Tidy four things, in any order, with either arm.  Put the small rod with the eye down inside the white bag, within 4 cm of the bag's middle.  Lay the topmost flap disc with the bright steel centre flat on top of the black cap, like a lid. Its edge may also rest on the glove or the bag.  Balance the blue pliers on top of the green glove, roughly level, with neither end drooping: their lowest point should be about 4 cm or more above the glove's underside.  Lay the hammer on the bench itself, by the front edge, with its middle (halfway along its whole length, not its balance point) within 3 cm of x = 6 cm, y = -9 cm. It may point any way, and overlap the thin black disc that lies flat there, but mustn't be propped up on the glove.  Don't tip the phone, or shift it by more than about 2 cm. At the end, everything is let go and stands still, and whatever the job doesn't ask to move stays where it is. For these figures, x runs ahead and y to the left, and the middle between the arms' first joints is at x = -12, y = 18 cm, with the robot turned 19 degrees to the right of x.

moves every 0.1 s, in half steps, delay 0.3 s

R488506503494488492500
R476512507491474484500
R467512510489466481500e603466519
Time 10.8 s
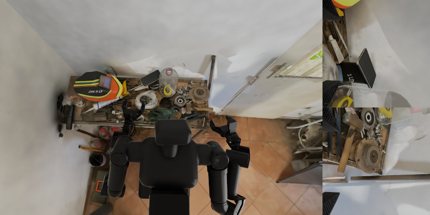C573 R597791324484558580597497522103e583751192 L455790357516525596599502483104e435767210

R468514508487468481500e607464527
R474518505487468481500
R472514509489468481500
R472518507487468481485
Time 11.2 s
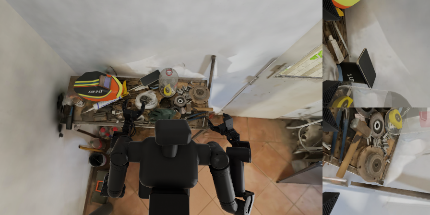C573 R592794325476566571590488541103e597747196 L455790357516525596599502483104e435767210

R470516508487468481485
R472516509489468481484
R471516511489466481491
R474520509487468481493e578462586
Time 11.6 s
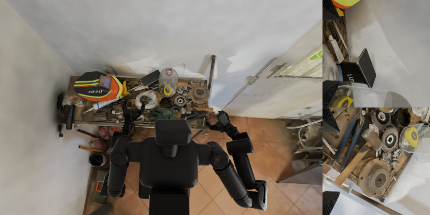C573 R586797326471576559577482562094e615742207 L455790357516525596599502483104e435767210

R476520509489468479500
R476520507489468479493
R476520507487468481495
R478520507487468481493
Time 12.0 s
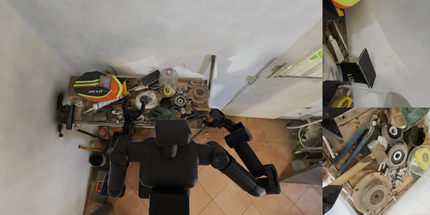C573 R581801328470584545557478579083e629736223 L455790357516525596599502483104e435767210

R480520507489468479495
R480520507489468479493
R482520507489468479495
R486520509489468479493
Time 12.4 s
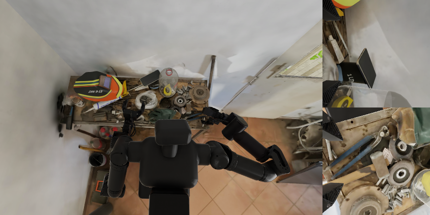C573 R576805329473591531535479591076e638725245 L455790357516525596599502483104e435767210

R486522509489468479494
R486524509489468479492
R484524505487468479495
R484524505489470481493
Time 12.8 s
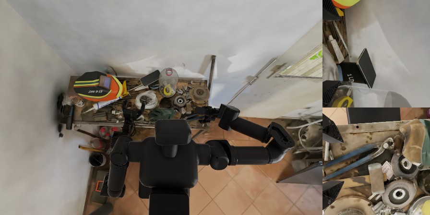C573 R572809330481597518511484598069e638710270 L455790357516525596599502483104e435767210

R486520503491474486495
R490518501493480488500
R494510504496490494500
R494508502496492494500
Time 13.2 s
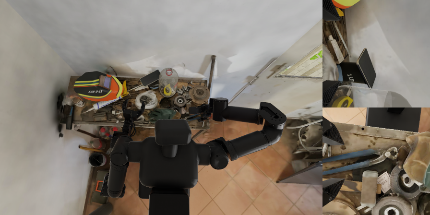C573 R569814331490599507489492599061e631700290 L455790357516525596599502483104e435767210

R494508502496490494500
R492508502496488494500
R494510502496488494500
R492510504494488492500
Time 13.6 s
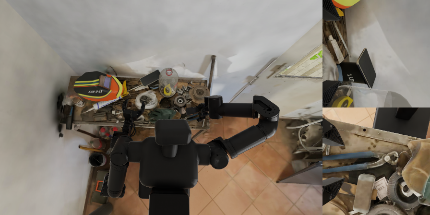C573 R567815331495600504482495598060e626698297 L455790357516525596599502483104e435767210

R494508502496490494500
R496504502e494504510
hold
hold
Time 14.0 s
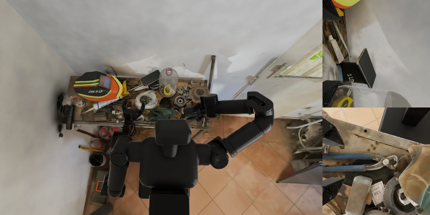C573 R566817332500600501473499596060e622697303 L455790357516525596599502483104e435767210

hold
hold
R500530500
R502560500500502500500
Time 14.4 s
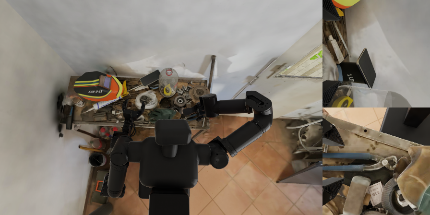C573 R566817331500600500472500596060e621698304 L455790357516525596599502483104e435767210

R502548494
R500530494
R498526502
R498518500500500500460
R498508500500500500460
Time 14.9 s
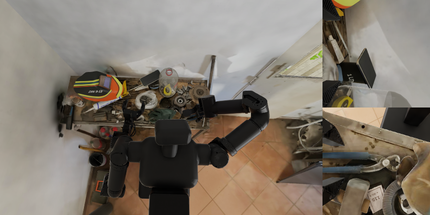C573 R566826331500600500473500596060e620702306 L455790357516525596599502483104e435767210

R498502502500500500460
R498500500500500500460
R498500500500500500460
R498500500500500500460
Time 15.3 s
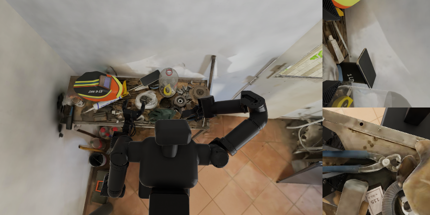C573 R566828331500600500473500596041e619704307 L455790357516525596599502483104e435767210

R510482504
R522462507
R519434511
R512416509
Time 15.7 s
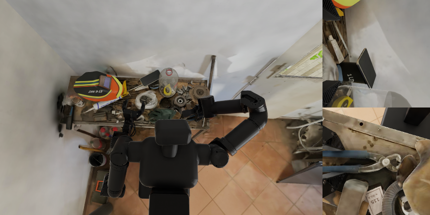C573 R567827331500600499473501596041e620702306 L455790357516525596599502483104e435767210

R501400510
R498394510
R498434510
R498476510
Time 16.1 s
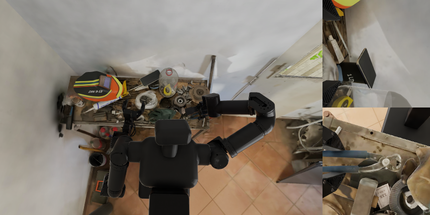C573 R570812331500600498474502596041e624695299 L455790357516525596599502483104e435767210

R500496500
hold
hold
hold
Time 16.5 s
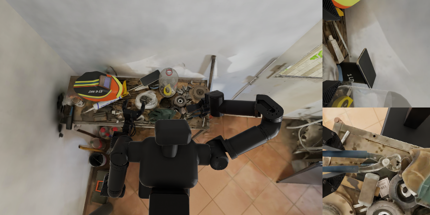C573 R570804332500600500473500596041e625690296 L455790357516525596599502483104e435767210

hold
R470498501502504498490
R440496501502508496490
R420494504504504496490
R448498505
R448498505502502498490
R440498505502508494490
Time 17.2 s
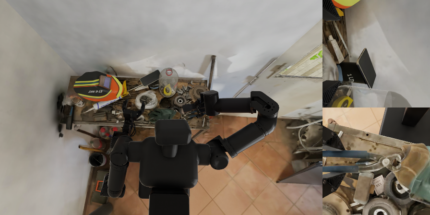C573 R563803332502600501479500598041e620690301 L455790357516525596599502483104e435767210

R420496508504506496490
R446498505
R446500503502502498490
R438502503504508496490
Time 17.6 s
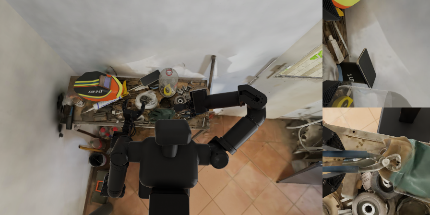C573 R550803333506600503484498599041e608693314 L455790357516525596599502483104e435767210

R416502506504506498490
R448502505e435484525
R448504505502504498490e429472518
R445502511506510492490
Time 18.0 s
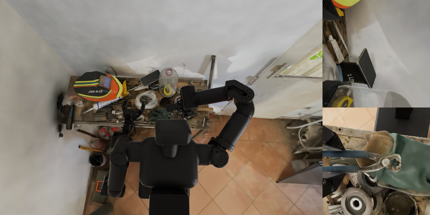C573 R539803333509600504488497599041e595696322 L455790357516525596599502483104e435767210

R429504510506508494490
R452504506
R462510504502504498490e448490505
R462514502502506498490e446494503
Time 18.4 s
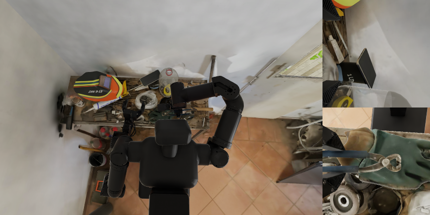C573 R527804333512599506493495600041e580694326 L455790357516525596599502483104e435767210

R466514506
R472512505502502498490
R478510501502502498490
R486514501
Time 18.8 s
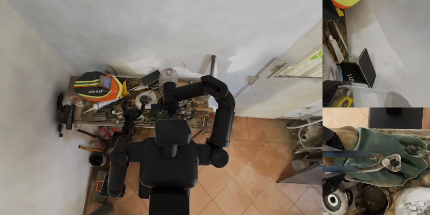C573 R520806334513599506496494600041e570694328 L455790357516525596599502483104e435767210

R494516502
R498516500
R496512502
R496512502
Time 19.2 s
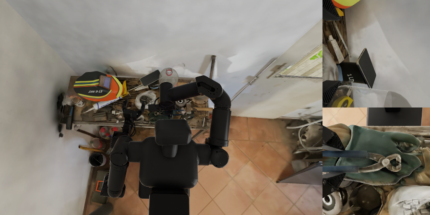C573 R518808334514599507496494600041e566696328 L455790357516525596599502483104e435767210

R496512502
R496512502
R496508502e500518504
R496504502e500516502
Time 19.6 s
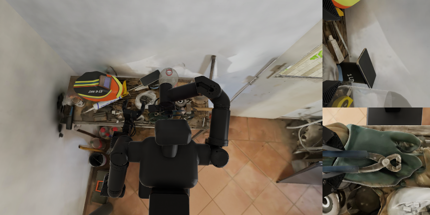C573 R518810334514599507497494600041e565697329 L455790357516525596599502483104e435767210

R494502500
R494500502
R496500502
R496500502
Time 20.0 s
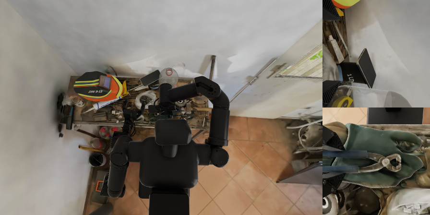C573 R518811334514599507496493600041e565699329 L455790357516525596599502483104e435767210

R496500500
R496500500
R496500500
R496500500
R496500502
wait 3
R498500500500502500516
R498500500500502500516
R498502500500500500514
R500502500500498500506
hold
R502500496
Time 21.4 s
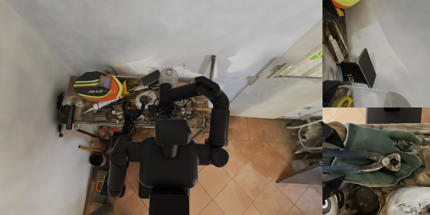C573 R517811334514599507497493600054e565699329 L455790357516525596599502483104e435767210

R502500496
hold
R510458500498500502500
R518416503496502504500
R539430520500502506500
R559468525500500506500
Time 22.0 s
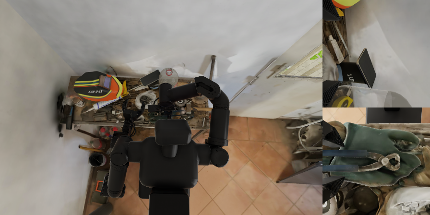C573 R517810334513599507497494600055e567699329 L455790357516525596599502483104e435767210

R571488520e575476480
R569494517498502504500e567472475
R575498524
R577500520498502502500
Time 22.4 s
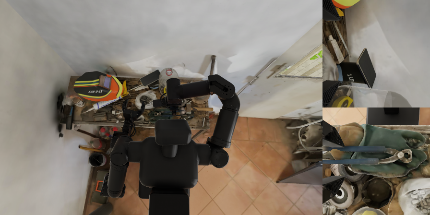C573 R526799338509600504498496600055e581692325 L455790357516525596599502483104e435767210

R573504518496500504495
R575508518496502504495
R575510516
R570526511498502502500
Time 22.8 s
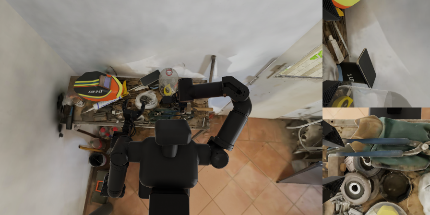C573 R539799343506600504498496600055e593689321 L455790357516525596599502483104e435767210

R564540507496502504500
R560544499494502504500
R540530496
R528528495498502500495
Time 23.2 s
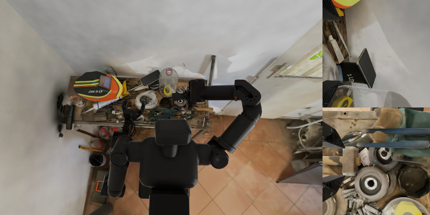C573 R553803347503600503498497600051e606690314 L455790357516525596599502483104e435767210

R522532497498502502495
R522534495
R520528495
R516522495
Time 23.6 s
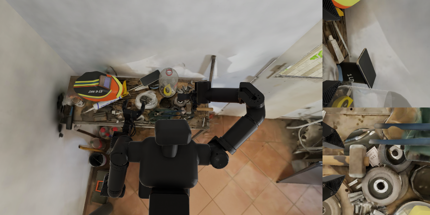C573 R559809348501600501499499600048e611693312 L455790357516525596599502483104e435767210

R514518497
R510514499
R510514499
R510514499498500502500
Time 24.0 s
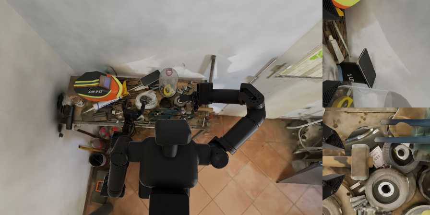C573 R562813347501600501499499600047e612696311 L455790357516525596599502483104e435767210

R510514497
R512512497
R508508496
R506504496
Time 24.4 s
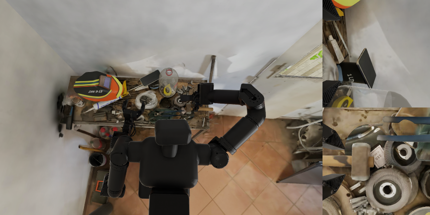C573 R563815347500600500499500600047e613697311 L455790357516525596599502483104e435767210

R504504496
R502504496
hold
hold
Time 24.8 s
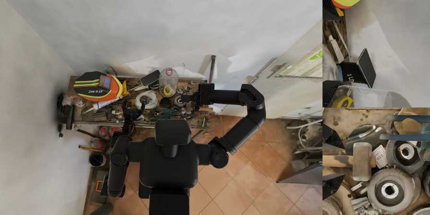C573 R564816347500600500499500600047e614697311 L455790357516525596599502483104e435767210

hold
R500530498500502500500
R500554500
R498546494498502500500
R500534496
R500528498
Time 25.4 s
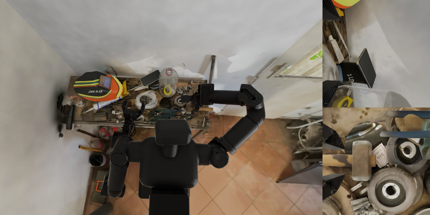C573 R564821347499600500500500600047e613700312 L455790357516525596599502483104e435767210

R500518498500500500460
R500508498500500500460
R500502500500500500463
R500500498500500500476
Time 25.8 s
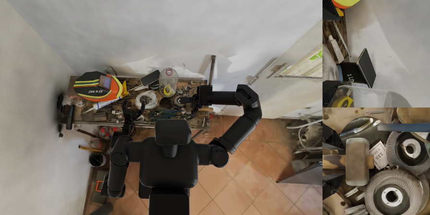C573 R564827347500600500501500600037e612703314 L455790357516525596599502483104e435767210

R500500498500500500476
R500502498500500500476
R502484496
R504468494
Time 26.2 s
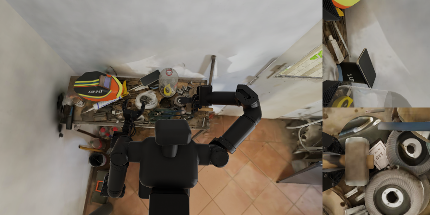C573 R564827347500600500501500600025e612703313 L455790357516525596599502483104e435767210

R504456498
R504454504
R502470504
R500486504
R498494504
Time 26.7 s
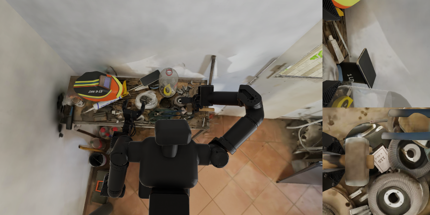C573 R565821345500600499501501600025e614701312 L455790357516525596599502483104e435767210

R498494504
R498494504
R498494504
R498494504
R498494504
R498496504
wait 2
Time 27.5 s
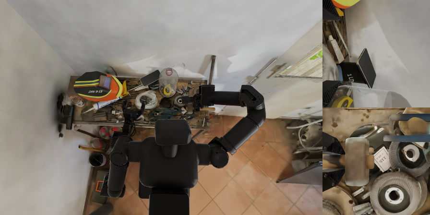C573 R565819346500600500501500600025e615699311 L455790357516525596599502483104e435767210

hold
R498498498500516500490
R500498492500532500490
R500502492500536500490
R498502492500536500490
R498502492502536500490
R500500494502536500490
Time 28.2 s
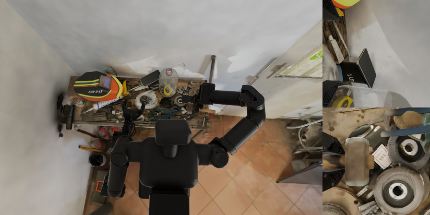C573 R566819344500600499519501598025e615701310 L455790357516525596599502483104e435767210

R502502492500536500490
R500502492500536500490
R502502492500536500490
R502502492500536500490
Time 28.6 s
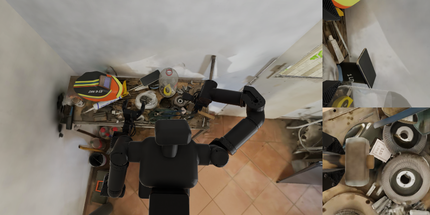C573 R565819341500600500545500589025e617705310 L455790357516525596599502483104e435767210

R502502492500538500490
R502504490500538500490
R507506488500538500490
R507506486500536500490
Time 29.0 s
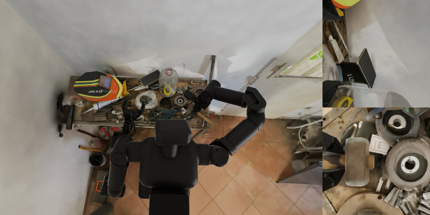C573 R565818340500600500567500574025e619707308 L455790357516525596599502483104e435767210

R507506486498536500490
R503504484498536500490
R503506486500536500490
R503506484498536500490
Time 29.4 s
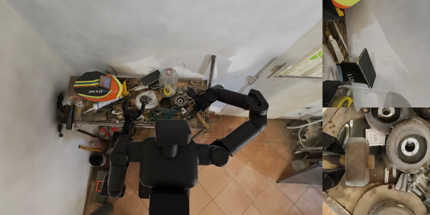C573 R565819338500600500585500553025e622709305 L455790357516525596599502483104e435767210

R503506482498538500490
R503506484498538500490
R501510480498536500490
R501514476498536500490
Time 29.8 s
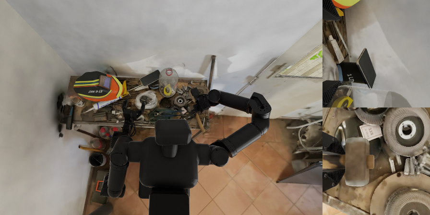C573 R566819337500600501596500528025e625710301 L455790357516525596599502483104e435767210

R501516474498536500490
R501520476498536500490
R501520480498534500490
R501520480496530500490
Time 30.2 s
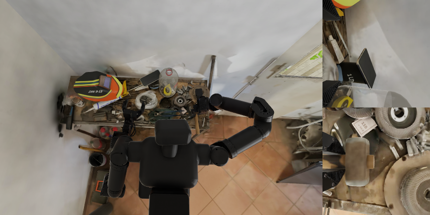C573 R566821334500600501600500501025e628713297 L455790357516525596599502483104e435767210

R501514484496520500490
R501512488498506500490
R500514492
R498516492
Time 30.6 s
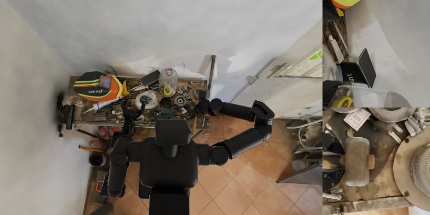C573 R566824332500600501598500480025e630716294 L455790357516525596599502483104e435767210

R500516494
R500514494
R500508496
R500504496
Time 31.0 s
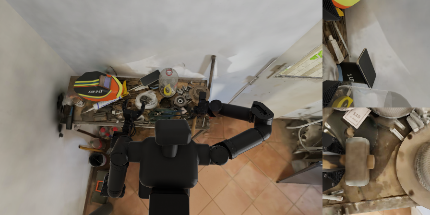C573 R566826331500600501598500480025e630717294 L455790357516525596599502483104e435767210

R500504496
R500504496
R500502496
R500502496
R500502496
R500502496
R500502496500500500518
R500502498500500500518
R500502498498500500515
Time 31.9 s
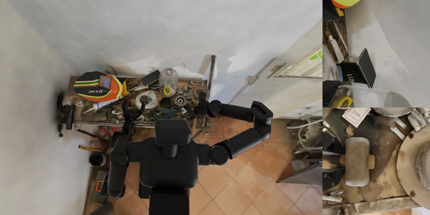C573 R566827331500600500598500479025e630717294 L455790357516525596599502483104e435767210

R500504496498500500506
R500504496
R500504496
R500504496
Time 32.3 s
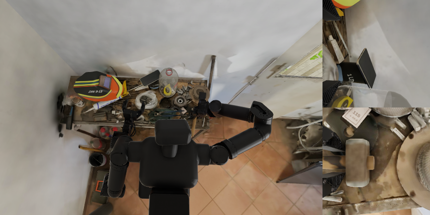C573 R566826331500600500598500480041e630716294 L455790357516525596599502483104e435767210

R500504496
R500462496
R498422496500498500500
R494434510504480500500
R493468516502466500500
R493488518500462500500
R495490524502462500500
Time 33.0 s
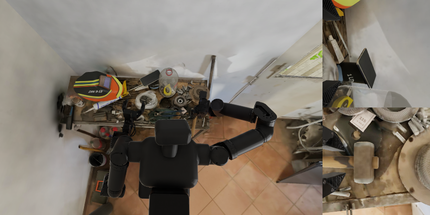C573 R565817330500600500599500486041e631714293 L455790357516525596599502483104e435767210

R495492522502462500506
R493490522502462498506
R493490522500462498506
R493490524500462500500
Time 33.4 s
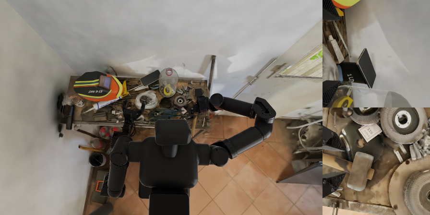C573 R563815333499600500599501514042e627710298 L455790357516525596599502483104e435767210

R495492524502464500500
R493492522502464500500
R491490520500462500500
R491490520500462498500
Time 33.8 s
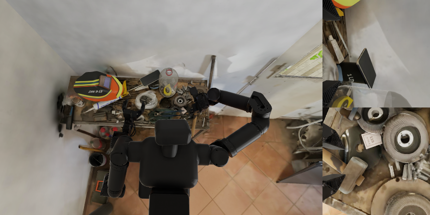C573 R562814337500600500591501541048e622708304 L455790357516525596599502483104e435767210

R491492522502462498506
R489492519502462500506
R489494517500462500506
R489494515500462500500
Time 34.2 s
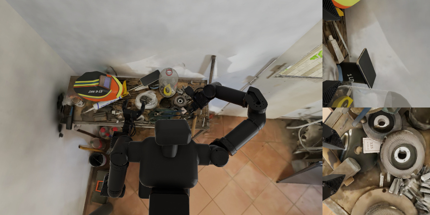C573 R561813340500600500578500563048e618706309 L455790357516525596599502483104e435767210

R487496513500462500500
R485496511500462500500
R486498509498462500500
R486498509498462500500
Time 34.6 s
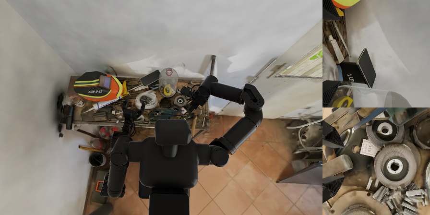C573 R559811345500600501554500584055e613705313 L455790357516525596599502483104e435767210

R486500509500462500507e484474509
R488500509502462500507e486470507
R493500512504462496509
R492502510504462496506
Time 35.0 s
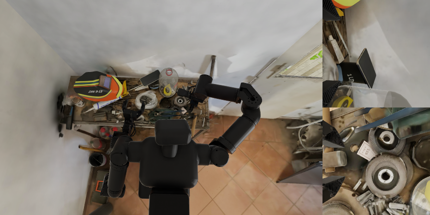C573 R555811347499600500529500596056e610704315 L455790357516525596599502483104e435767210

R490504509502460498508
R490504509502462498506
R492504510504464498508
R490506509504462498506
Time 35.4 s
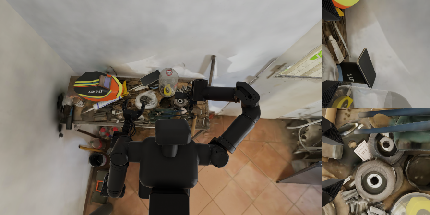C573 R553811351500600503500497600065e608699316 L455790357516525596599502483104e435767210

R492506508502462498508
R490506507502462498506
R489508511504464496508
R489510513504464496506
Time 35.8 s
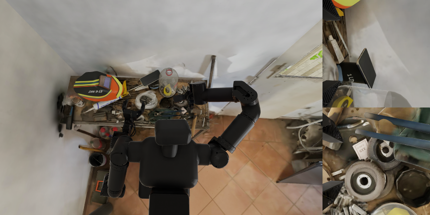C573 R550812353499600505472495596074e606696316 L455790357516525596599502483104e435767210

R489510513504462498508
R491510514504464498506
R491510514504464498508
R489508513504464498506
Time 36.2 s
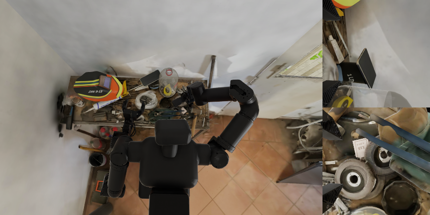C573 R546814356498600508446492584082e603694318 L455790357516525596599502483104e435767210

R491508514504464498517
R489510513504464498514e492508506
R491512514504464498511e492510508
R488514509502464498505
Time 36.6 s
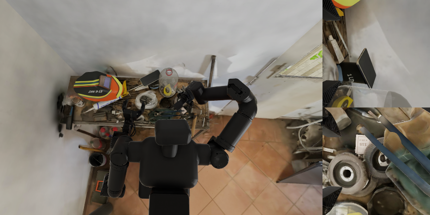C573 R543816358496599511425490565092e600693319 L455790357516525596599502483104e435767210

R490514509504464498500
R491514512504464498500
R496518508502478500500
R498520508500494500500
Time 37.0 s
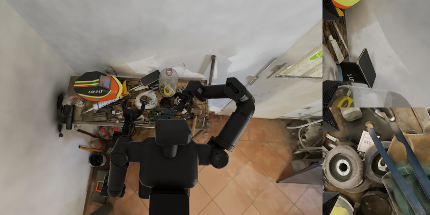C573 R540818361494599513410489541103e598694320 L455790357516525596599502483104e435767210

R498520504
R496516504500498500500
R496514504
R498512504
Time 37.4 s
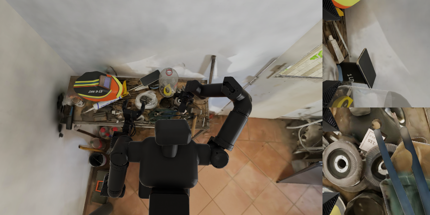C573 R539821362493599512406490532103e595696322 L455790357516525596599502483104e435767210

R498512504
R496512502
R496510502
R498506502
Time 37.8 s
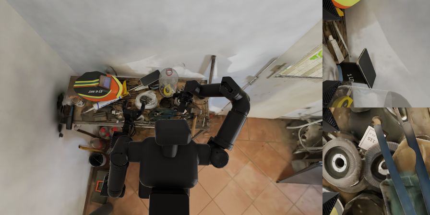C573 R539823363493599512406489532103e594697323 L455790357516525596599502483104e435767210

hold
hold
hold
R500504502502498498500
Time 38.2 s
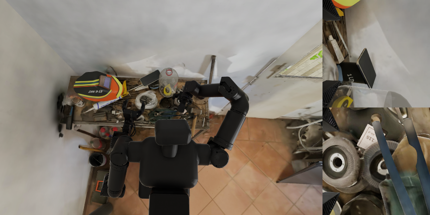C573 R538824363493599512406489532103e593699324 L455790357516525596599502483104e435767210

R498510502
R498514498500498496500
R500510500
R502508500
R504510500
R502514500500500496500
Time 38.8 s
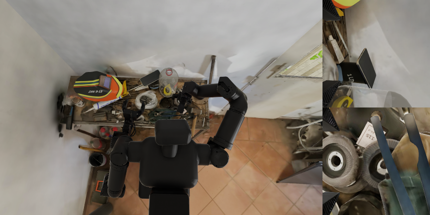C573 R537826363494599513405491530103e592699324 L455790357516525596599502483104e435767210

R502510500
R500508500
R502510502
R502514500e508518500
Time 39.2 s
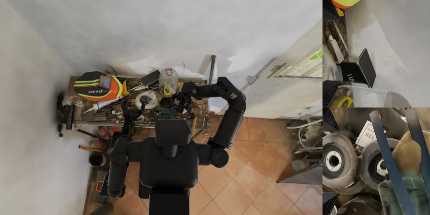C573 R537828363496599513405492530103e590701325 L455790357516525596599502483104e435767210

R502510500e510516499
R500508500
R502508502
R502512502
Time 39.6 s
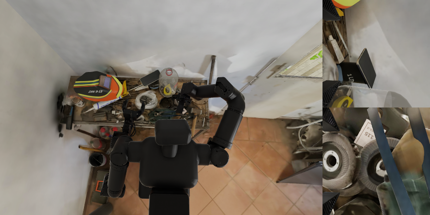C573 R537830363496599513405493530103e590703325 L455790357516525596599502483104e435767210

R500508502
R500504500
hold
hold
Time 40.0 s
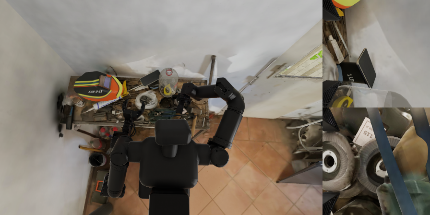C573 R538832364496599513405493530103e590704325 L455790357516525596599502483104e435767210

hold
R500500500500500500460
R500500500500500500460
R500500500500500500460
R502502500500500500460
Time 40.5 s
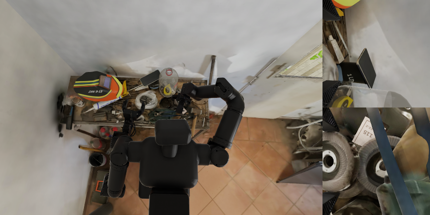C573 R537832364496599513405492530099e590704326 L455790357516525596599502483104e435767210

R502502500500500500460
R502482496
R504462492
R510432491
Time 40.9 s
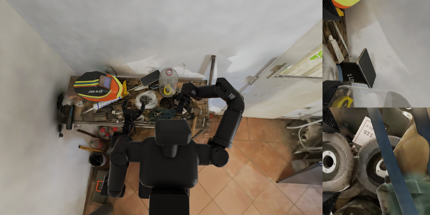C573 R537832364496599513405492530099e591703325 L455790357516525596599502483104e435767210

R517412489
R508438494
R502474502
R500496500
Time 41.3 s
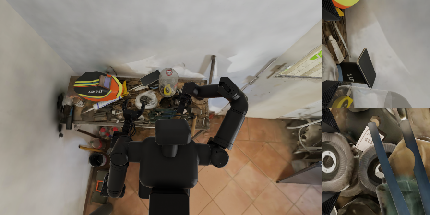C573 R540821361497599513405493530099e594698323 L455790357516525596599502483104e435767210

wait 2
R473490489502504498490
R447482479504508496490
R437482475504504498490
R437488483504506496490
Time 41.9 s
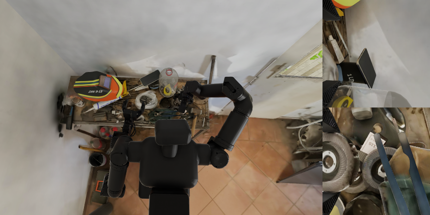C573 R539818361498599514406493532099e594694322 L455790357516525596599502483104e435767210

R431492487504510494490
R433496487504508494490
R434504493504508494490e451536520
R436508499504510494490e451548520
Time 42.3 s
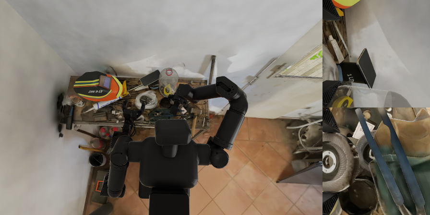C573 R526815358502598518408495538099e587695325 L455790357516525596599502483104e435767210

R436510499504510496490
R460508498502506498490
R474514501502504498490
R482520505e490544505
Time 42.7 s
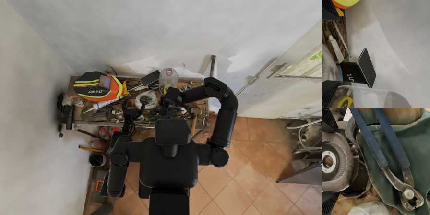C573 R515816358508597521411498545099e577701328 L455790357516525596599502483104e435767210

R482520501500502498490e496550506
R486520499
R492514502
R494512502
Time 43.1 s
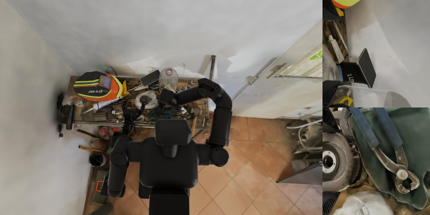C573 R510819359510597522411499546099e572706330 L455790357516525596599502483104e435767210

R496512502e508534500
R498512502e512538499
R500514498
R500512502
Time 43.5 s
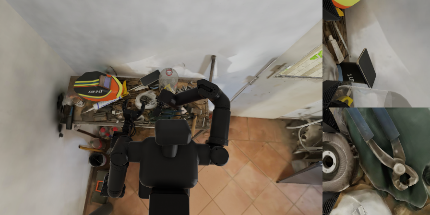C573 R509822360511597523411499546099e572711330 L455790357516525596599502483104e435767210

R500508502
Re506520498
Re506518498
hold
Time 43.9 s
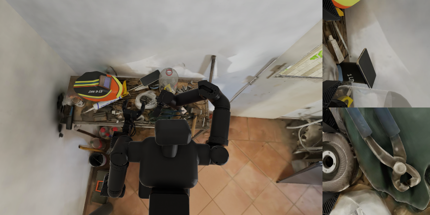C573 R509824359510597522412499547099e573715330 L455790357516525596599502483104e435767210

hold
hold
hold
R500500500500502500514
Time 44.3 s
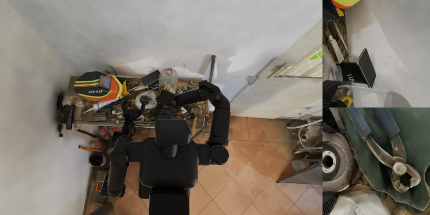C573 R509824359510597522412499547099e574717330 L455790357516525596599502483104e435767210

R500500500500502500505
hold
hold
hold
hold
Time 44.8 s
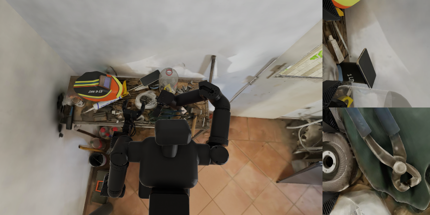C573 R509824359510597522412499547102e574717330 L455790357516525596599502483104e435767210

hold
R500482500
R500466500
R496446498
R496438494
R499422486e528474495
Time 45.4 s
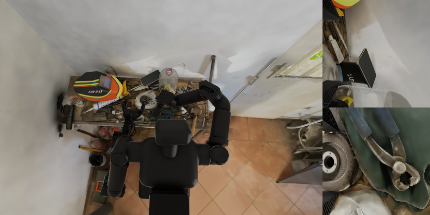C573 R509821359510597522412499548102e575715330 L455790357516525596599502483104e435767210

R507410480e536470494
R527430483
R550450493
R556468495
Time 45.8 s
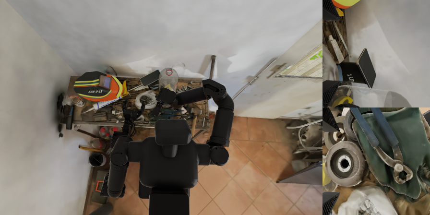C573 R510807356511597521412499548102e580710329 L455790357516525596599502483104e435767210

R560474495
R564478495
R562482499
R538488500
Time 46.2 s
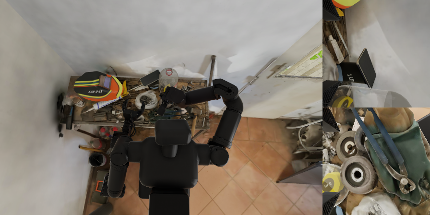C573 R520799355510597522412498548102e590704325 L455790357516525596599502483104e435767210

R530490499
R530490497
R532492500
R526492499
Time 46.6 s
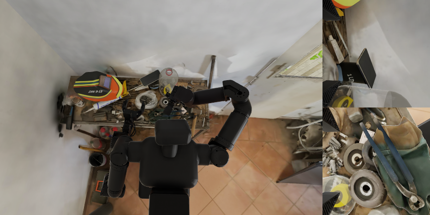C573 R528796354510597522412498548102e599702321 L455790357516525596599502483104e435767210

R522494499
R518494499
R514496497
R512496499
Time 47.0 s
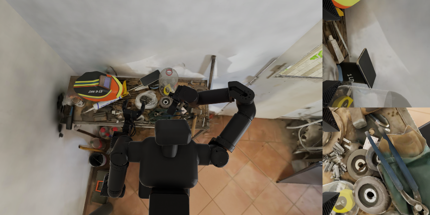C573 R534795354510597522412498548102e604700319 L455790357516525596599502483104e435767210

R514496499
R514496499
R512498499
R506500498
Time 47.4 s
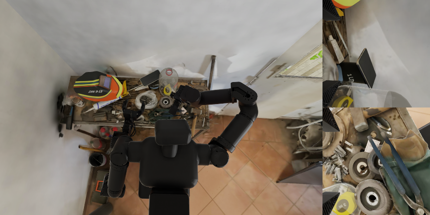C573 R536794354510597522412498548103e606700317 L455790357516525596599502483104e435767210

hold
hold
hold
L502510490490508509500
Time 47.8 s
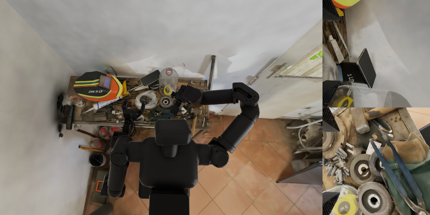C573 R537794354510597522412498548103e607700316 L455790357516525596599502483104e433767210

L505522482479518517500
L505518480479522521486e417480522
L503516480479522521486e417482528
L503520476479522523482
L503516478481522523488
L505518478479522521488
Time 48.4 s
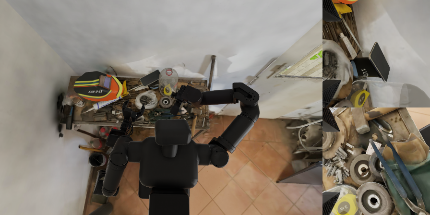C573 R537794354510597522412499548103e607700316 L456796353524543587594510469094e423765214

L503516480479522521491
L501514480481522521488
L501512482481522521491
L501512484479522521487
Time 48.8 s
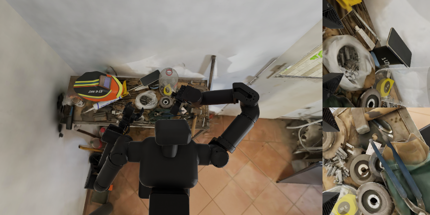C573 R537794354510597522412499548103e607700316 L457802346529562573586517452079e410763223

L502506490481524521491e443492601
L502504492483524521487e447486607
L494506494483522523491
L496508494481522521487
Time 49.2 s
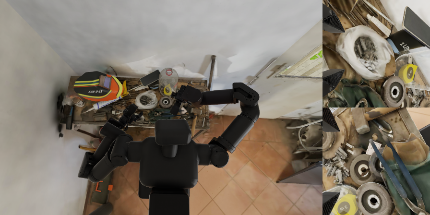C573 R537794354510597522412499548103e607700316 L458807340530577556575518436065e400763239

L500506494481522519491
L492506496483520523488
L484508493481520527491e457398640
L478510493479522529487e473398639
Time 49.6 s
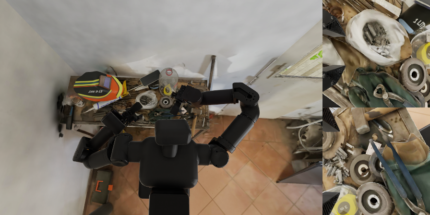C573 R537794354510597522412499548103e607700316 L459810335527589538561515422052e392757260

L472508501479522529491e494410624
L480506501481520525487e509426607
L484504503485518521491e515438591
L486500505489516517494e518448573
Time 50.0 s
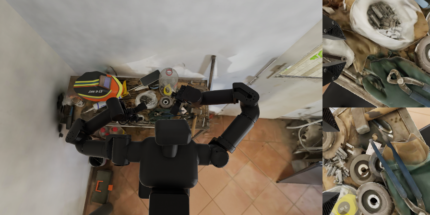C573 R537794354510597522412499548103e607700316 L458815330517597519547509412038e387743282

L495494514498508510500
L500496508498506508492
L498504496492508508493
L498506496490510509495
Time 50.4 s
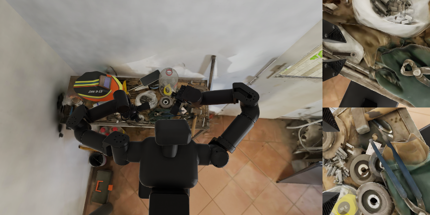C573 R537794354510597522412499548103e607700316 L456816329507599509537505407030e390734296

L498506496492510510500
L500502498496508508500
hold
L500498506
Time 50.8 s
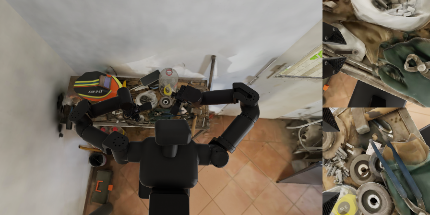C573 R537794354510597522412499548103e607700316 L456818326502600501531500405024e392731302

hold
hold
hold
hold
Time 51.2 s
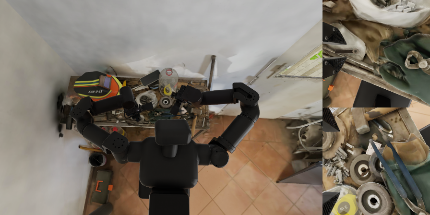C573 R537794354510597522412499548103e607700316 L456818327500600501529501404024e394730305

L496528498498496500500
L494556494498492500500
L495554484498494500500
L497538488e498494500
L498518494498500500477e500486506
L494502502500500502477
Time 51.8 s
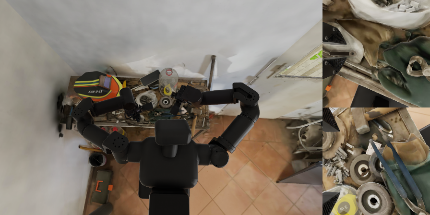C573 R537794354510597522412499548103e607700316 L455825327500600501532501405024e394731304

L496502496498500500486
L498504492498500500494
L498502494498500500494
L498502494498500500494
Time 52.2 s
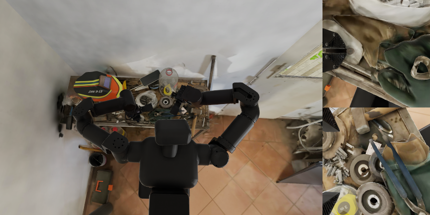C573 R537794354510597522412499548103e607700316 L455827327500600501532501405008e394731304

L500470496
L502438500
L511424529
L514426543
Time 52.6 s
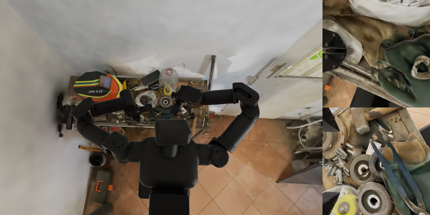C573 R537794354510597522412499548103e607700316 L455825325500600498532498405008e394729305

L510456533e509462520
L505484518e503474510
L498496504
hold
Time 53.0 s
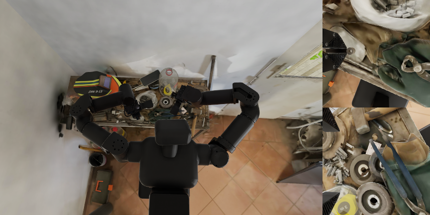C573 R537794354510597522412499548103e607700316 L457813330501600499533499406008e395725307

hold
hold
L513494527504494494494
L525488555508488490494
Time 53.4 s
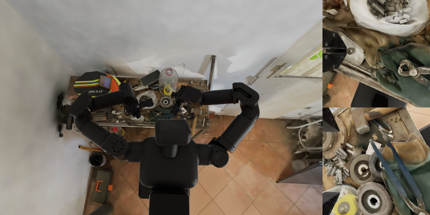C573 R537794354510597522412499548103e607700316 L457812330500600500532500405008e395722308

L527484565513486489494
L529488566513486489494e502480506
L527494567511484489494e504480506
L521494569511486489494
L523500567511486489494
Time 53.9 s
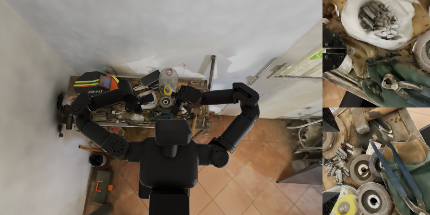C573 R537794354510597522412499548103e607700316 L463810341508599507541503409008e396721309

L527506565511484487494
L525510561511486489494
L520522545506490492494
L516530531504494496494
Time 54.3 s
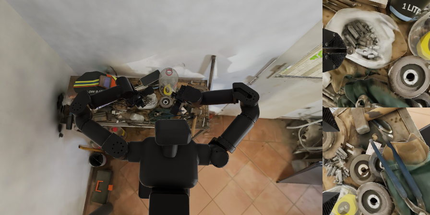C573 R537794354510597522412499548103e607700316 L468810356516597517551506414008e397721310

L513530519
L509526514500498498494
L507516510
L502516502
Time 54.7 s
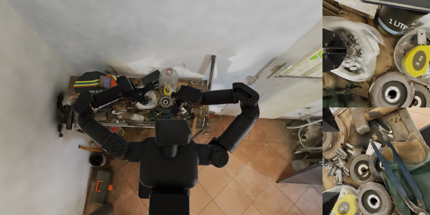C573 R537794354510597522412499548103e607700316 L471814364519596522556508417008e398723312

L502516500
L502520498
L502518500
L502518500
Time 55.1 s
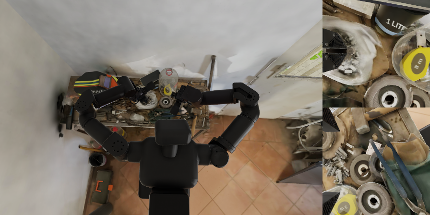C573 R537794354510597522412499548103e607700316 L472817365520596522556508418008e400725313

L502518500
L500514498
L500508498
hold
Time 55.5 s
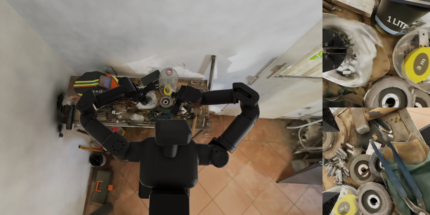C573 R537794354510597522412499548103e607700316 L473820366520596522556508418008e400726313

hold
hold
L500502498500500500516
L500500500500500500516
L500500500500500500513
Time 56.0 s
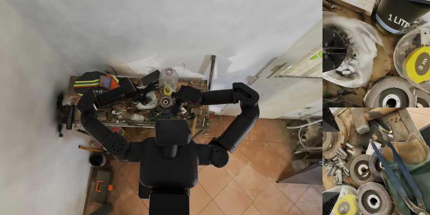C573 R537794354510597522412499548103e607700316 L473821365520596522556507418008e400727313

L500500500500500500505
hold
hold
hold
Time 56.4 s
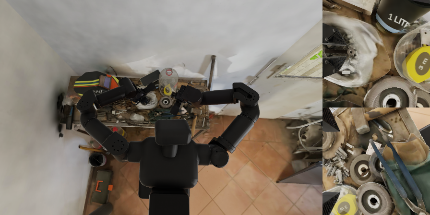C573 R537794354510597522412499548103e607700316 L473821365520596522556507418022e400726313

L492468492
L485438483
L481420487504498500514
L481418483504498500514
L479420479502500500520
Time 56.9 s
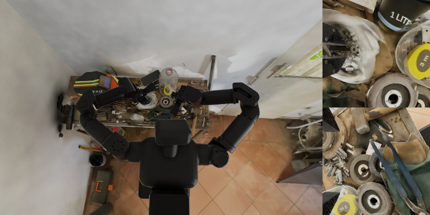C573 R537794354510597522412499548103e607700316 L472816362520596520556506417022e399724312

L479420479504500500513
L486452491504500500508
L494482504
L498496502
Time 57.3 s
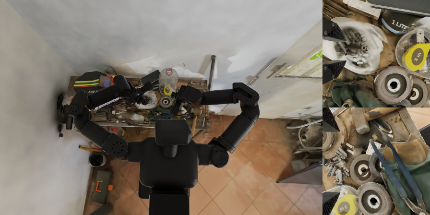C573 R537794354510597522412499548103e607700316 L468801356519596520556506418042e394719308

hold
hold
hold
hold
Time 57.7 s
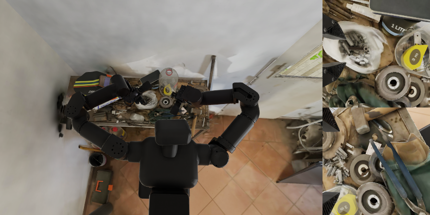C573 R537794354510597522412499548103e607700316 L467798357519596522556507418044e393717306

hold
hold
hold
hold
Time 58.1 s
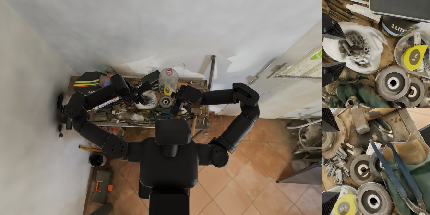C573 R537794354510597522412499548103e607700316 L467798357519596522556507418044e393717306

hold
hold
hold
hold
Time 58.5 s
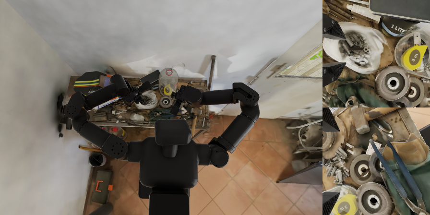C573 R537794354510597522412499548103e607700316 L467798357519596522556507418044e393717306

hold
hold
hold
hold
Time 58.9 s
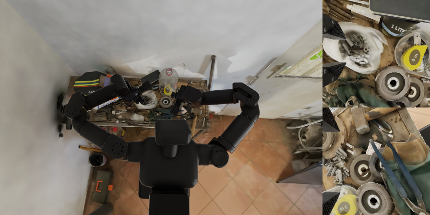C573 R537794354510597522412499548103e607700316 L467798357519596522556507418044e393717306

done
